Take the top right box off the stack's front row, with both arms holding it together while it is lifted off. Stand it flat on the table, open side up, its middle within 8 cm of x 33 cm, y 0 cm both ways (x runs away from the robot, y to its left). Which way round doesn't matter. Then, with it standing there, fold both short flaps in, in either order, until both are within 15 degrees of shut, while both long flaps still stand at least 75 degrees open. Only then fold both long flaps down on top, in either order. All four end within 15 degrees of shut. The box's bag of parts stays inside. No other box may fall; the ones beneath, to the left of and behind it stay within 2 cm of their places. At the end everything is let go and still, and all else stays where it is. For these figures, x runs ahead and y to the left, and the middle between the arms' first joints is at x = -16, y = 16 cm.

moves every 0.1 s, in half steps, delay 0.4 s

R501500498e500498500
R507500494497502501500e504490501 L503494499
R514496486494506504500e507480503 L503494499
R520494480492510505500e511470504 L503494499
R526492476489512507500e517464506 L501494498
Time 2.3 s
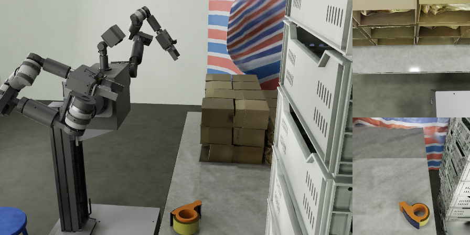C521 R454605582593536491490501401086e340613627 L505620809556582494488501401086e439596862

R533488469486514508500e521454506 L500496500
R542486467484514509500e528446506 L502496501
R549484465479514509500e536440507 L503496499
R557482466478514509500e541436509 L503496499
R567480469473514509500e550434508 L503496499
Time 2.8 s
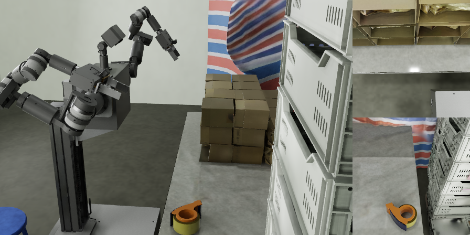C521 R460603575590539479481492402086e344604628 L505620809556582494488501401086e439596862

R575482477471510510500e559432509 L501494498
R585482485469506510500e567432508 L500494500
R598486494467504509500e576432507 L502496501
R610494509467498507500e585436506 L503496499
R619502523467494507500e593442507 L503496499
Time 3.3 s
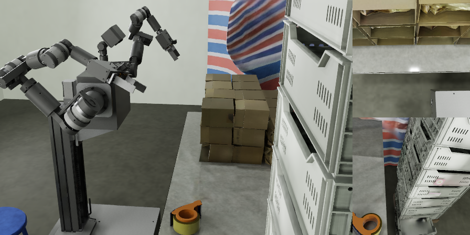C521 R476597566583539459470468410086e357588629 L505620809556582494488501401086e439596862

R628516539467490507500e602446506 L502496501
R636530559469482508500e609454504 L500496500
R641548580472476507500e614464504 L501496498
R637566596477472504500e620474504 L503496499
R631586613482468504500e621484500 L503494499
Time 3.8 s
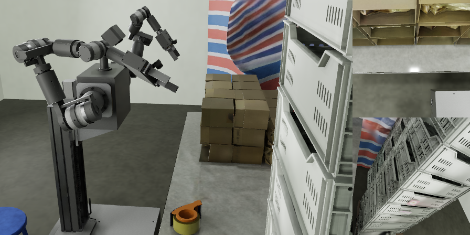C521 R507595569582528450474440424086e380572631 L505620809556582494488501401086e439596862

R618600629486464503500e625496504 L502494501
R604616645494462504500e625508504 L500496500
R583624655501462503500e621518502 L501496498
R562630662506460502500e618530503 L503496499
R539634666512460502500e614540504 L503496499
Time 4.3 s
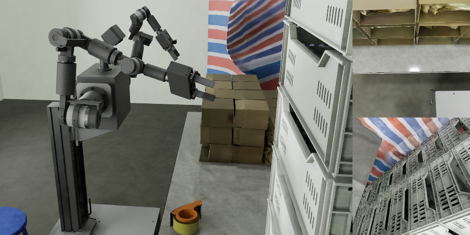C521 R543612597593521469495425435086e412566632 L505620809556582494488501401086e439596862

R516632668518462503500e608548502 L502496501
R494622664525466503500e601556503 L502496501
R476612655528468504500e593562503 L501494498
R463598646533472504500e584568504 L501494498
R453584632535476504500e575572504 L503496499
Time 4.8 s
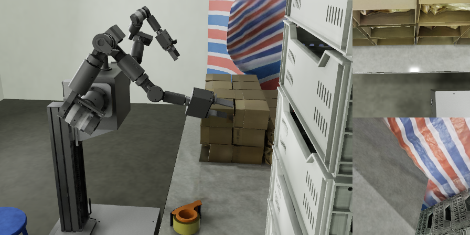C521 R559645641597522506521430432086e442574633 L505620809556582494488501401086e439596862

R447568619537480505500e567572504 L503496499
R444554605538484506500e559574503 L502496501
R443542590537488505500e550574504 L502496501
R445532573535492504500e541570505 L501496498
R448524560534496506500e535566504 L501494498
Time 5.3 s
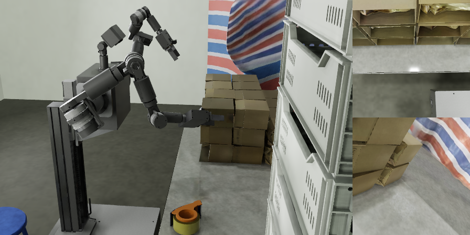C521 R549669679592517536540453421086e464592633 L505620809556582494488501401086e439596862

R455516547532498506500e526560503 L502494501
R461510537528498504500e522554504 L502496501
R466508528524500505500e516548504 L503496499
R473504520519502505500e512538502 L501496498
R477502515518502504500e507532503 L501496498
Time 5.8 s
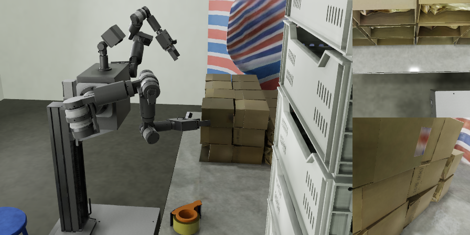C521 R536676697589506546546482413086e475609634 L505620809556582494488501401086e439596862

R484502509512500502500e506524502 L503496499
R492502505506500502500e502512501 L502494501
R497500503e501504503 L502494501
L503496499
L501496498
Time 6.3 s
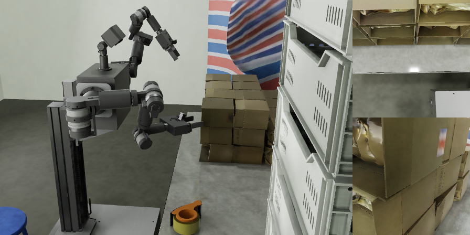C521 R529677702589500546546498411086e478619635 L505620809556582494488501401086e439596862

L500496500
L502496501
L503496499
L503494499
L502494501
L500496500
hold
L503496499
L503496499
L503496499
L501496498
L503496497e500500500
L509500493503506499500e507500498
L518506485505514498500e515504499
L525510477508520496500e522506499
L531514469508526496500e529508498
L535520462510532497500e535512498
L539524457510536495500e541516498
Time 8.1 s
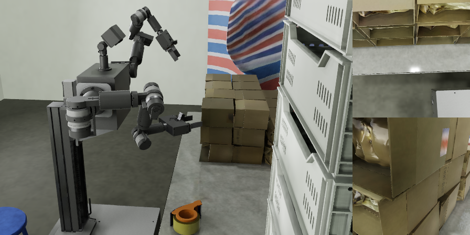C521 R529677703589500546546499411086e479620635 L507621807556582493483503401086e441596861

L542528451511540493500e546520498
L542534443511546493500e548524498
L543538441512548492500e548530497
L540538438511548489500e549536499
L535540434507550488500e548542498
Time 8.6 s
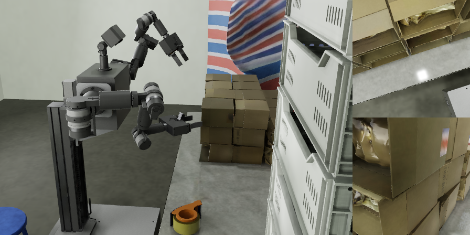C521 R529677703589500546546499411086e479620635 L517627796556581482453513413086e450600861

L531544433505552487500e545550500
L528542436504552484500e540552500
L524540434503550482500e537558499
L519538439501546479500e532560499
L516536444498544478500e525564503
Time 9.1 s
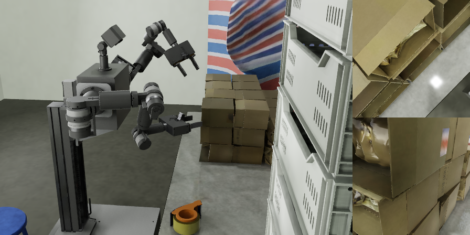C521 R529677703589500546546499411086e479620635 L527638779551577463420528447086e462611861

L513532447496542475500e518566503
L511528453496538475500e512564502
L510526461495532475500e506562502
L509522469495528475500e499562504
L509516476495524475500e494558504
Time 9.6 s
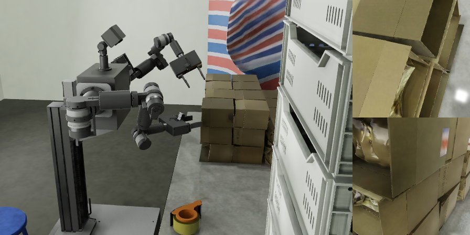C521 R529677703589500546546499411086e479620635 L532647763545567441413546486086e470627861

L509514482495520475500e490554505
L509512488495516475500e487548506
L509512493496514477500e486542503
L508510496497510480500e486536503
L507506498497506484500e489528502
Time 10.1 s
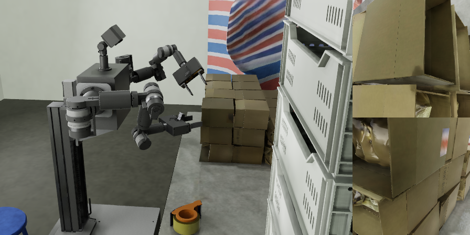C521 R529677703589500546546499411086e479620635 L534653755543553427426567505086e470642862

L508504501499504487500e490522503
L504502501498504489500e491516501
L504500501498502495500e496510500
Le500502500
hold
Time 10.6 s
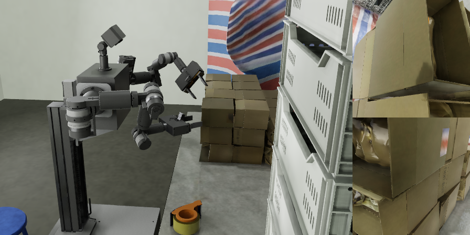C521 R529677703589500546546499411086e479620635 L536655754545543422440580510086e466651863

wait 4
R510500502 L506502489
R519500501 L510506480501496498500
R517500500e514518467 L510508480
R518500503e518526462 L511506481501498498500
R523502502502498501500 L513508477500496500500
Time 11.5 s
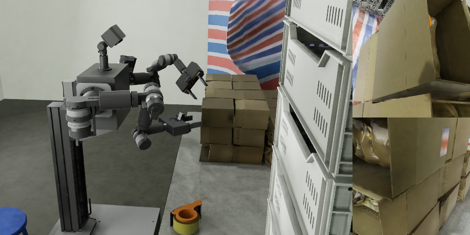C521 R529677703589500546546500411086e479621634 L537655753545541421443581510086e466653863

R518500503 L512508479e522516481
R517500506 L511506481e520520480
R520500510e510520480 L510510478500498500500
R515500510e511526476 L511510481
R514502507500500500491 L511508483500500500490
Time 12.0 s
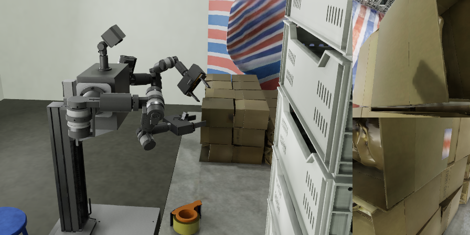C521 R534677704588500547547500412086e481624629 L540657747548541422443582508086e471654860

R514500507500500500491 L511508483500500500490
R514500507 L508508484
R511500506e506518485 L507506488
R509500505e507522481 L508504490e511518483
R511500504 L506506489e511520483
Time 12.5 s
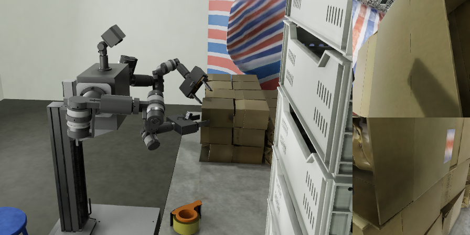C521 R539677706588500547547500412077e483627626 L543659743549541423443582507077e475657855

R509502503 L504506489
R505500504500500500494 L505502493500500500495
R503500503500500500494 L504502495500500500495
R502500501500500500460e504514489 L501502496500500500460
R500500500500500500460e505514487 L500500500500500500460
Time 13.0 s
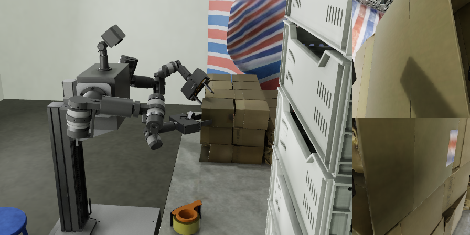C521 R542677708588500547547500412077e483629625 L545661739549540423443582507077e478660852

R500502500500500500460 L500498500500500500460
R500500500500500500468 L500500500500500500468
R500500500500500500488 L500500500500500500487
hold
hold
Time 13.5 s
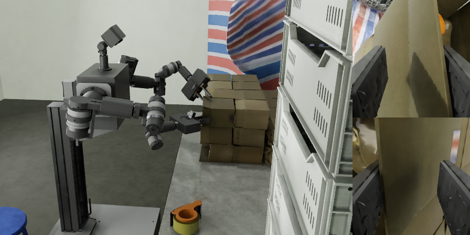C521 R542677708588500547547500412012e484631623 L545661739549541423443582507013e478660851

hold
R498494499 L500494500
R498488499 L498488499
R496480499 L494480498e508504490
R494474498 L494474498e511502489
R496476499e502496484 L494478498
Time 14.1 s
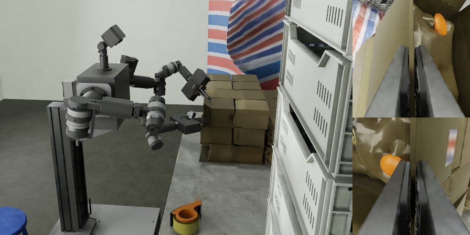C521 R542677708588500547547500412002e484630623 L545661739549541423443582507002e479660851

R498488499e503504486 L496488499
hold
hold
hold
R495494490 L497494490
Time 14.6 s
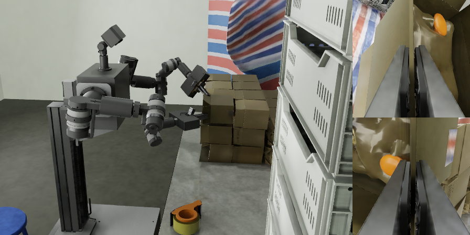C521 R541672708588500547547500412002e484628621 L545656739549541423443582506002e480659849

R492490480499498502499 L494490481
R494488476 L493488478
R495488475500496500499 L494488476
R495490475 L495490475
R495490475499496502499 L494492476e518508475
R495490475 L494492476e517510472
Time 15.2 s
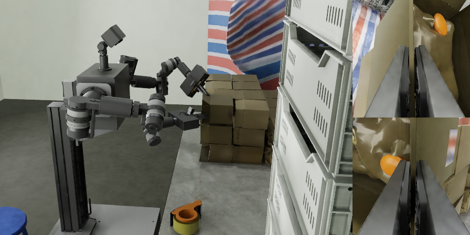C521 R540670705588501548548501412002e484626617 L543654735549541423442581507002e483659847

R497492473499496502499 L495494475
R497494473 L495494475
R497492473499496502499 L495494473
R497494473 L497494473498498499499
R498494471499498502499 L496494475
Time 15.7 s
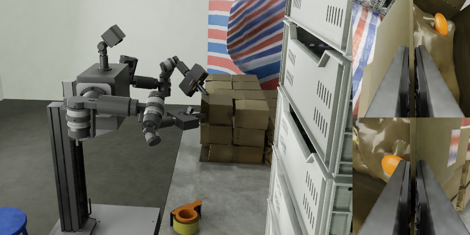C521 R538668698586502551551502414002e483621609 L542652729549541423442581507002e487659841

R497494473501496503499 L496496475
R497496473501496503499 L495496473
R498496471499496502499 L495496473e514508467
R498496471499496502499 L496496475e513510466
R498496471499496502499 L497498473
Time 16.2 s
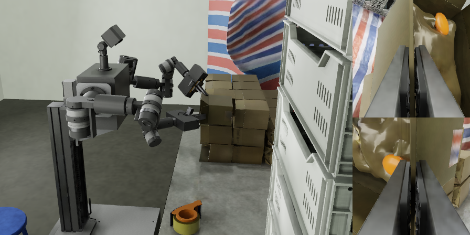C521 R537667691584504554554503416002e481617600 L541651722550540423442582506002e491659835

R497496473499496502499 L497498473
R498496471501496503499 L497496473
R498498471501496503499 L497498473
R497498473499496502499 L497498473
R500498472499496502499e481478476 L497498473
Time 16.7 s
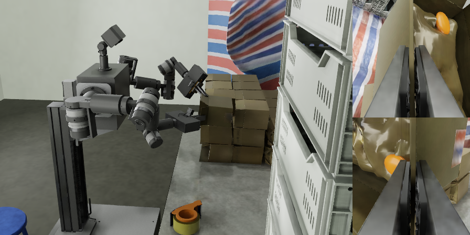C521 R536666684581506558557505418002e478613591 L540650715550540423442581505002e494659828

R500498472500496504499e481478476 L497498473e507508469
R497498473500496504499 L497498473e506510466
R498498471499496502499 L495500473500500500499
R498500471499496504499 L499502474
R500500472500496504499 L499502474499498502499
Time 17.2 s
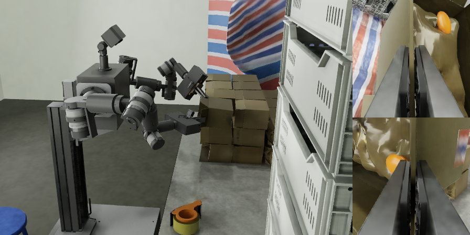C521 R536665676579508561561507421002e474609583 L539650707550541423442581506002e496659821

R500500472500496504499 L497502473
R498502471500496506499 L499502474499500504499
R497500473500496506499 L499502474
R497502473500496506499e475480482 L500502472500500504499
R498504471499496508499e475480482 L500504472
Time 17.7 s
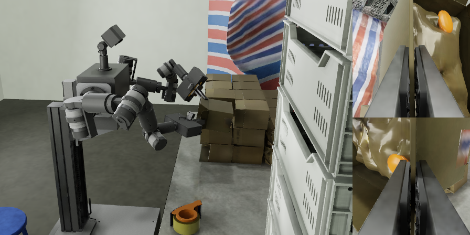C521 R535666669576512564564511424002e468606575 L539651700550541424441581505002e498659814

R498502471499496508499 L499504474500498504499
R497504473500496511499 L501506475500498506499
R499506474500496513499 L501508475500498506499
R499506474500496513499 L501508475499498508499
R497506473500496513499 L501510475498500510499
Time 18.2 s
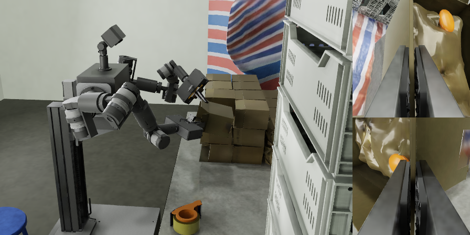C521 R534666661572517567565517426002e461602569 L539652693548543424438578504002e499658807

R499508474499496515499 L501512475500498511499
R498510476499496515499 L502512477500498511499
R498510478498498516499 L502516477500498513499
R497512480499498519499 L503518480500498513499
R499512478497496518499 L503518480500498513499
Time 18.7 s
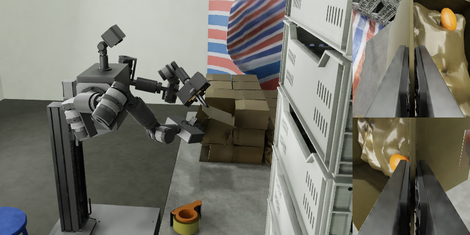C521 R533669654566527570565527429002e454599563 L539655686546547425431572503002e500657801

R498514482497496520499e499464532 L503520482501498515499
R499514485499498521499 L502522484500498517499
R499514487499498521499 L504522484499498515499
R499516487499498521499 L503524486501496515499
R498516489499498521499 L501524485500496517499
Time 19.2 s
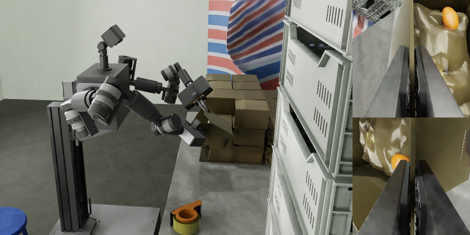C521 R532671649558538572560539430002e451594565 L540660681541552425422563501002e500656795

R497518486499498521499 L501524485500498517499
R498518489497498520499 L500524487501498515499
R497518490496498522499e517488545 L500524489499496515499
R498516489499498521499 L500524487499498515499
R498518489499498521499 L500524487501498515499e502484494
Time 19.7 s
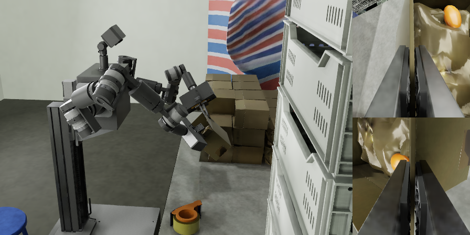C521 R532676645548550572552550431002e453587575 L541666677535558426414551499002e500655790

R495520490496498522499 L497526490501498515499e503482497
R495518490497500520499 L499524491501496515499
R496518494497498520499 L499524491501498515499
R496520492499500521499 L497526490499498515499
R494520493499500521499 L497526490500498513499
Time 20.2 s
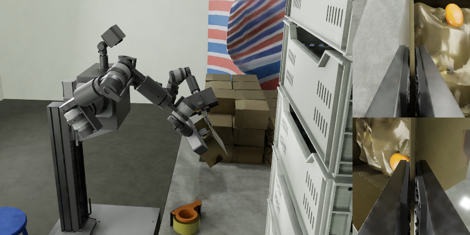C521 R531680641536560572541559430002e457586584 L541673674528563427407537496002e499654787

R496520494497498520499e525514531 L496526492501498513499e500490494
R495520496495498519499 L494526493501498515499e501488496
R494520493497500520499 L496526494500498513499
R494520493497498518499 L496526494500498513499
R493522495495498519499 L496526494501498513499
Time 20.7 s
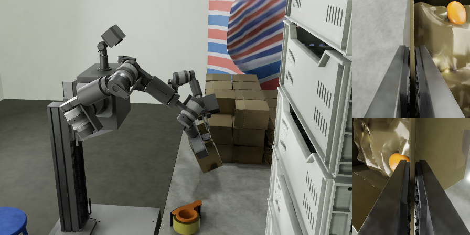C521 R530685639523568570530564429002e463589591 L540680671521566428403524494002e499654784

R495520496495498519499 L494526493501498513499
R498520495496498516499 L494526493500498511499
R495522496499500515499 L495526496500498511499e501492498
R495520496499500515499 L495524496501498509499e503488499
R497514497498498510499e515522518 L497514497500498504499
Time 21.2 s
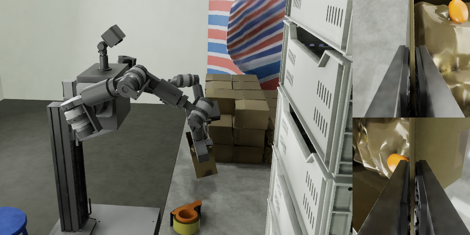C521 R530690637509573568519565427002e469595597 L540687670514569429401512492002e498653782

R497512497497498507499e512518519 L497512497500500506499
R498514499499500508499 L497516497500500506499
R498514499499500508499 L497516497500498504499
R497512497497500507499 L497516497500500504499
R497510497498500506499 L499514497500500504499e503488499
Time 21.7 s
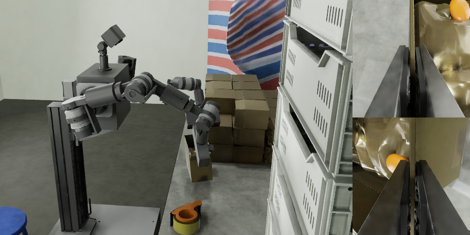C521 R529695636501575566512566426002e474601600 L539692669510570429401505491002e498653781

R499508497 L499508497e504484501
R500508500500500504499 L500508500501500503499
R500508500e508518512 L498510499
R498508499499500504499 L497508497
R498508499 L499508497499500502499
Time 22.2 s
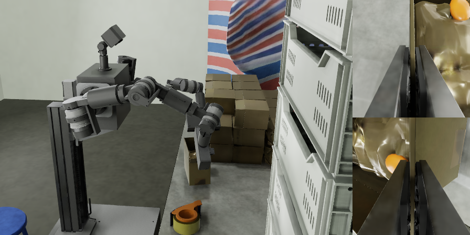C521 R528698635496576565509565425002e476605601 L538696668507571430401500490002e498653779

R498508499499500502499 L498508499
R501506498501498503499 L500508500
R500504500 L500506500499500502499e504486501
R498506499 L498504499e503484503
R500504500499500502499 L500504500
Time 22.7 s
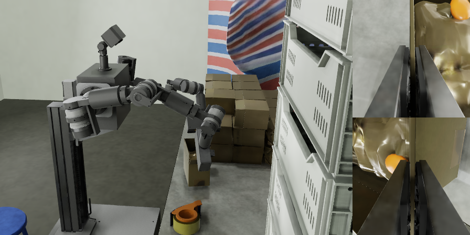C521 R528700635494576565507565424002e478608603 L537698668506571430401499490002e498652779

R500504500 L500504500
R500504500 L500504500
R501506498 L501504498
R500504500 L499504497
R498504499 L498504499
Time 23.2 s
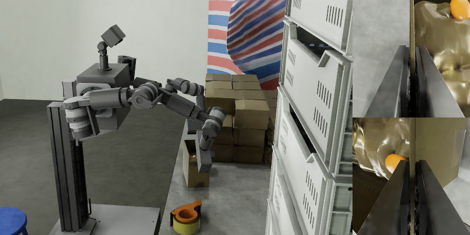C521 R528701635492576565506565424002e478610603 L537700668505571430401497490002e498651779

R500504500 L500506500502500501499
R500504500 L500506500e503488499
R501506498 L500504500e503488503
R501504498 L501502498
R500504500499500502499 L500504500
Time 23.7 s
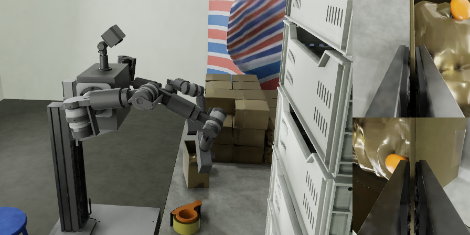C521 R528702635492576565507565424002e479611603 L537701668506571430401497490002e498651779

R500502500499500502540e503506510 L500502500500500500525
R500500500500500500540 L500500500500500500525
R499500502500500500524 L500500500500500500511
hold
hold
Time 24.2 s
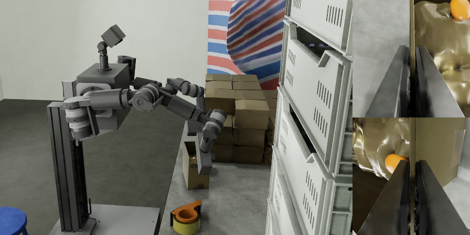C521 R528704634491576564506565424020e479612603 L537702668505571430401497489015e498650779

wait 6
R501496503 L499492508
R500490506 L498482516504500501500
R498490506 L498482516
R500490506 L498482516504500500500
R500490506 L497482520507500498500
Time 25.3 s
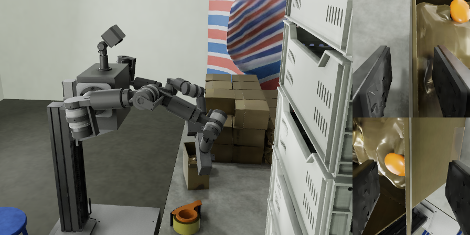C521 R528704635491576564506565424043e479612604 L537701668505571430401497490026e498650780

R500492506 L497484518506500500500
R500492506 L497484518506500500500
R500490506 L495484519506500500500
R500492506 L495486519506500500500
R499492508 L492486521506500500495e504470512
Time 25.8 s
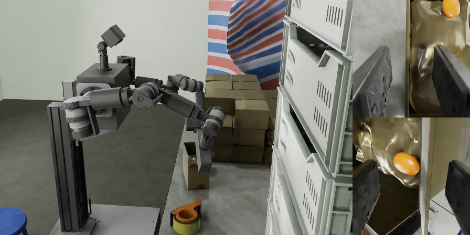C521 R528701636491576564506565424043e479610605 L536697673505575434401497490026e500646783

R499490508 L492486522508500501495e504468512
R500492506 L494488521508500501500
R499494508 L490492520508500501495
R498494510 L485494522510500502495
R500494511 L488494521508500501500
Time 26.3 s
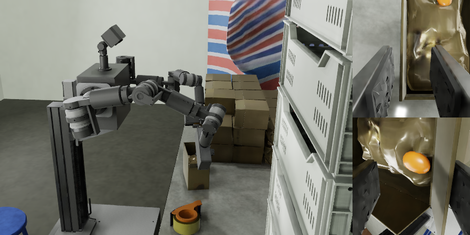C521 R527699638491576564506565424043e478609606 L534693678504579439401497489022e501640785

R500496511e500500517 L488498521509500499495
R498498510e499500519 L485504522511500500495
R498498510 L487504519508500501500
R500500511 L490512515506500500500
R500500513 L491520514506500500500
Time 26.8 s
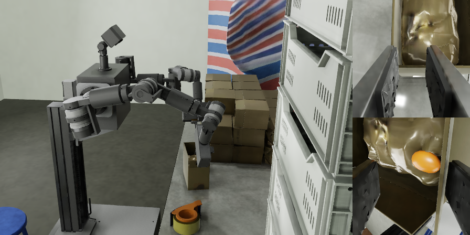C521 R527697641491576564506565424043e477607608 L531691684503584445401497489014e501636787

R498500510 L492518510
R498502510500500500496 L497520503502500501495
R498504512 L499526497500500500495
R498502510 L500524496
R500504511 L500518487496500500500
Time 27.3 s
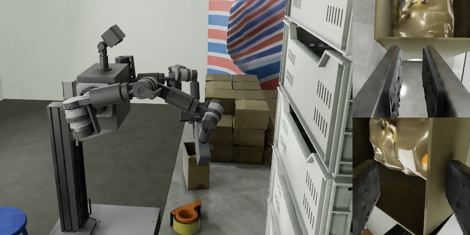C521 R527697644491576564506565424043e477607611 L528694688503587451401497489013e501636788

R500506511 L501516479492500499500
R498504510 L501514481492500499500
R499506508 L501508479492500499500
R499508508 L503504474492500499500e498504493
R499508508 L503502475492500499500e498502493
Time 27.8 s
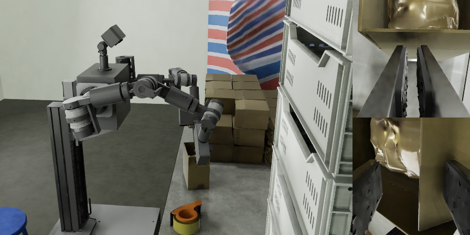C521 R527698646491577564506564424040e477607612 L528700686503586448401497489005e501639788

R499510508e501508515 L501504475490500498500
R500512506e503510516 L502506473487500500500
R499510504 L502508477487500500500
R499510504 L501512479485500499500
R500512504 L503516480485500499500
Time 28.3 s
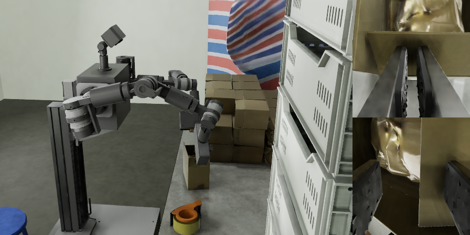C521 R527699649492576564506565424040e477607614 L529701680504581441401497489005e501642788

R500512504 L502518484487500500500
R499506502 L500512489492500499500
R500504500 L500508496
R500490500500500500491 L499492497
R500476500500500500491 L500476500
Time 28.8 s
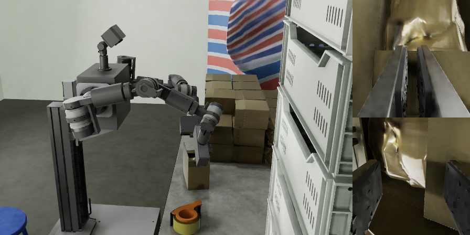C521 R526702650491576564506565424040e478609616 L529705673505573432401497489005e501648789

R500474500 L500472500
R497474501500500500482 L502472501498500499495
R496472500500500500482 L502472501498500499495
R494472500 L504474500
R489478500500500500488 L506474500
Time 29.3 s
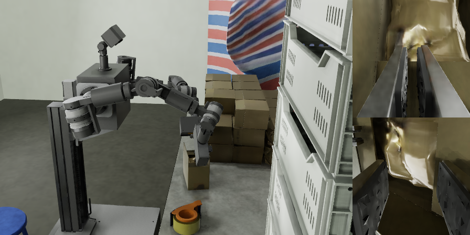C521 R527700650491576564506565424031e477607616 L529703673505572431401497489005e501649789

R487484500500500500488 L506474500
R487484500 L506474500
R494490500e493492512 L503486499
Re498502512
hold
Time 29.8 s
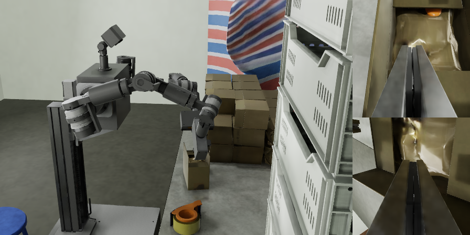C521 R524693651491576565506565424000e475603617 L530695673505571430401497489000e501645790

hold
hold
R488500498 L512498502
R476500495 L522496504
R474498495 L523496502
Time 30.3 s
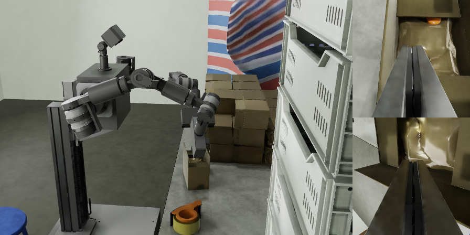C521 R523692650491576564506565424000e473601618 L531693673505571430401497489000e501644789

R476498495 L523498500
R474498495 L523500500
R474500497 L523498502
R475502497 L523502502
R476504495 L523506502
R476504495 L521508501
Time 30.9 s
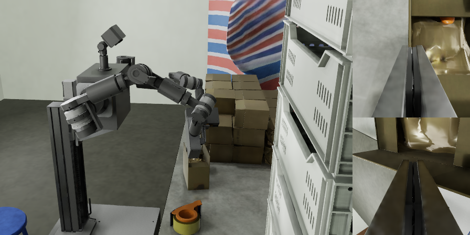C521 R516692649491576565506565424000e471597619 L537693674506571430401497489000e501644787

R482512497 L513516499
R488522498 L503524497
R490520498 L503522499
R504518501 L492518499
R518518504 L482516496
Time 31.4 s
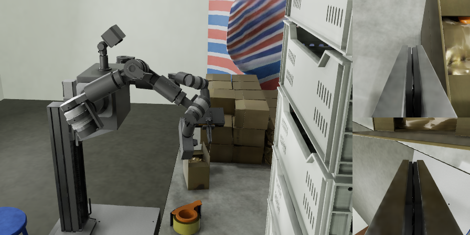C521 R510693649491576565506565424000e469594619 L543694674506571430401497489000e500645783

R518518504 L484514496
R520510503 L480508497e504492512
R524504505 L475502497e505488515
R524502505 L479502499
R524506505 L478506496
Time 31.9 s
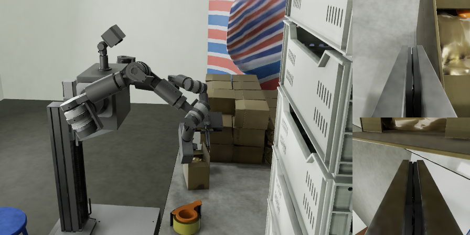C521 R511698649491576564506565424000e471597619 L540699673505571430401497490000e500647784

R524512505 L478508496
R522514504 L480508497
R516518502 L484514498
R512524502 L485520499
R512524502 L487522500
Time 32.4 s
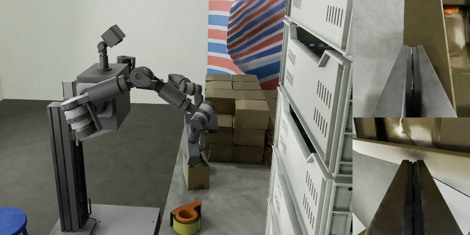C521 R518700650491576564506564424000e474602619 L534700672505571430401497489000e500646787

R506516500 L494514500
R502510501 L498508499
R501492498 L499492502
R502476494 L498476506
R502474494 L500474506
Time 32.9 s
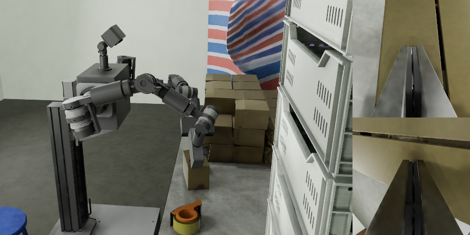C521 R521705650490576564507564424000e477607618 L530704671505571430401497489000e501647788

R501476492500500500526 L501474509500500500526
R502476490500500500526 L500474511500500500526
R502476488500500500511 L500474511500500500511
R500474487500500500530 L498476510500500500530
R500474487500500500530 L498476512500500500530
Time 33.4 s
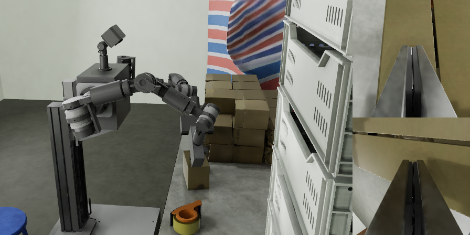C521 R521701650490576564506565424015e476605618 L530701673505571430401497490015e501646790

R502476488500500500508 L500476513500500500508
R502476488500500500530 L500476513500500500530
R500476487500500500530 L500476513500500500530
R500478487500500500509 L500476511500500500508
R503488493 L500488506
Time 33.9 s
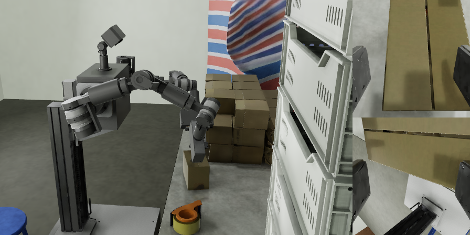C521 R522694647490576564507565424057e475602616 L530694676505571430401497490056e502642793

R501496498
hold
hold
hold
hold
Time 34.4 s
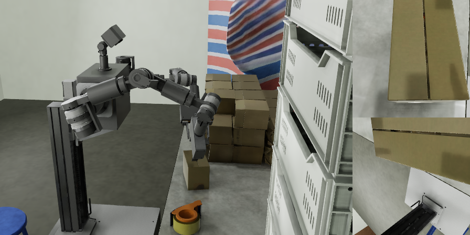C521 R522690645490576564507565424087e474601615 L529689678505571430401497490086e502640795

hold
hold
hold
hold
hold
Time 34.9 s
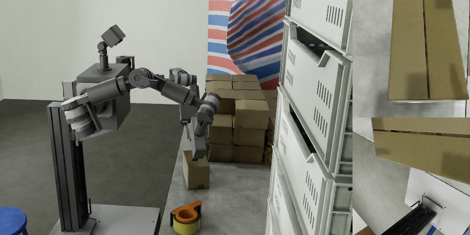C521 R522690645490576564507565424087e474601615 L529689678505571430401497490086e502640795

hold
hold
hold
hold
hold
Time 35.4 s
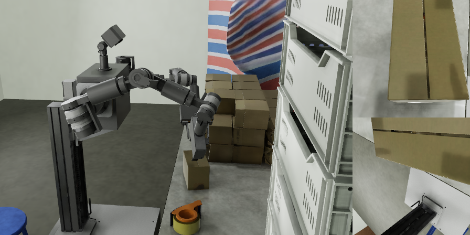C521 R522690645490576564507565424087e474601615 L529689678505571430401497490086e502640795

done
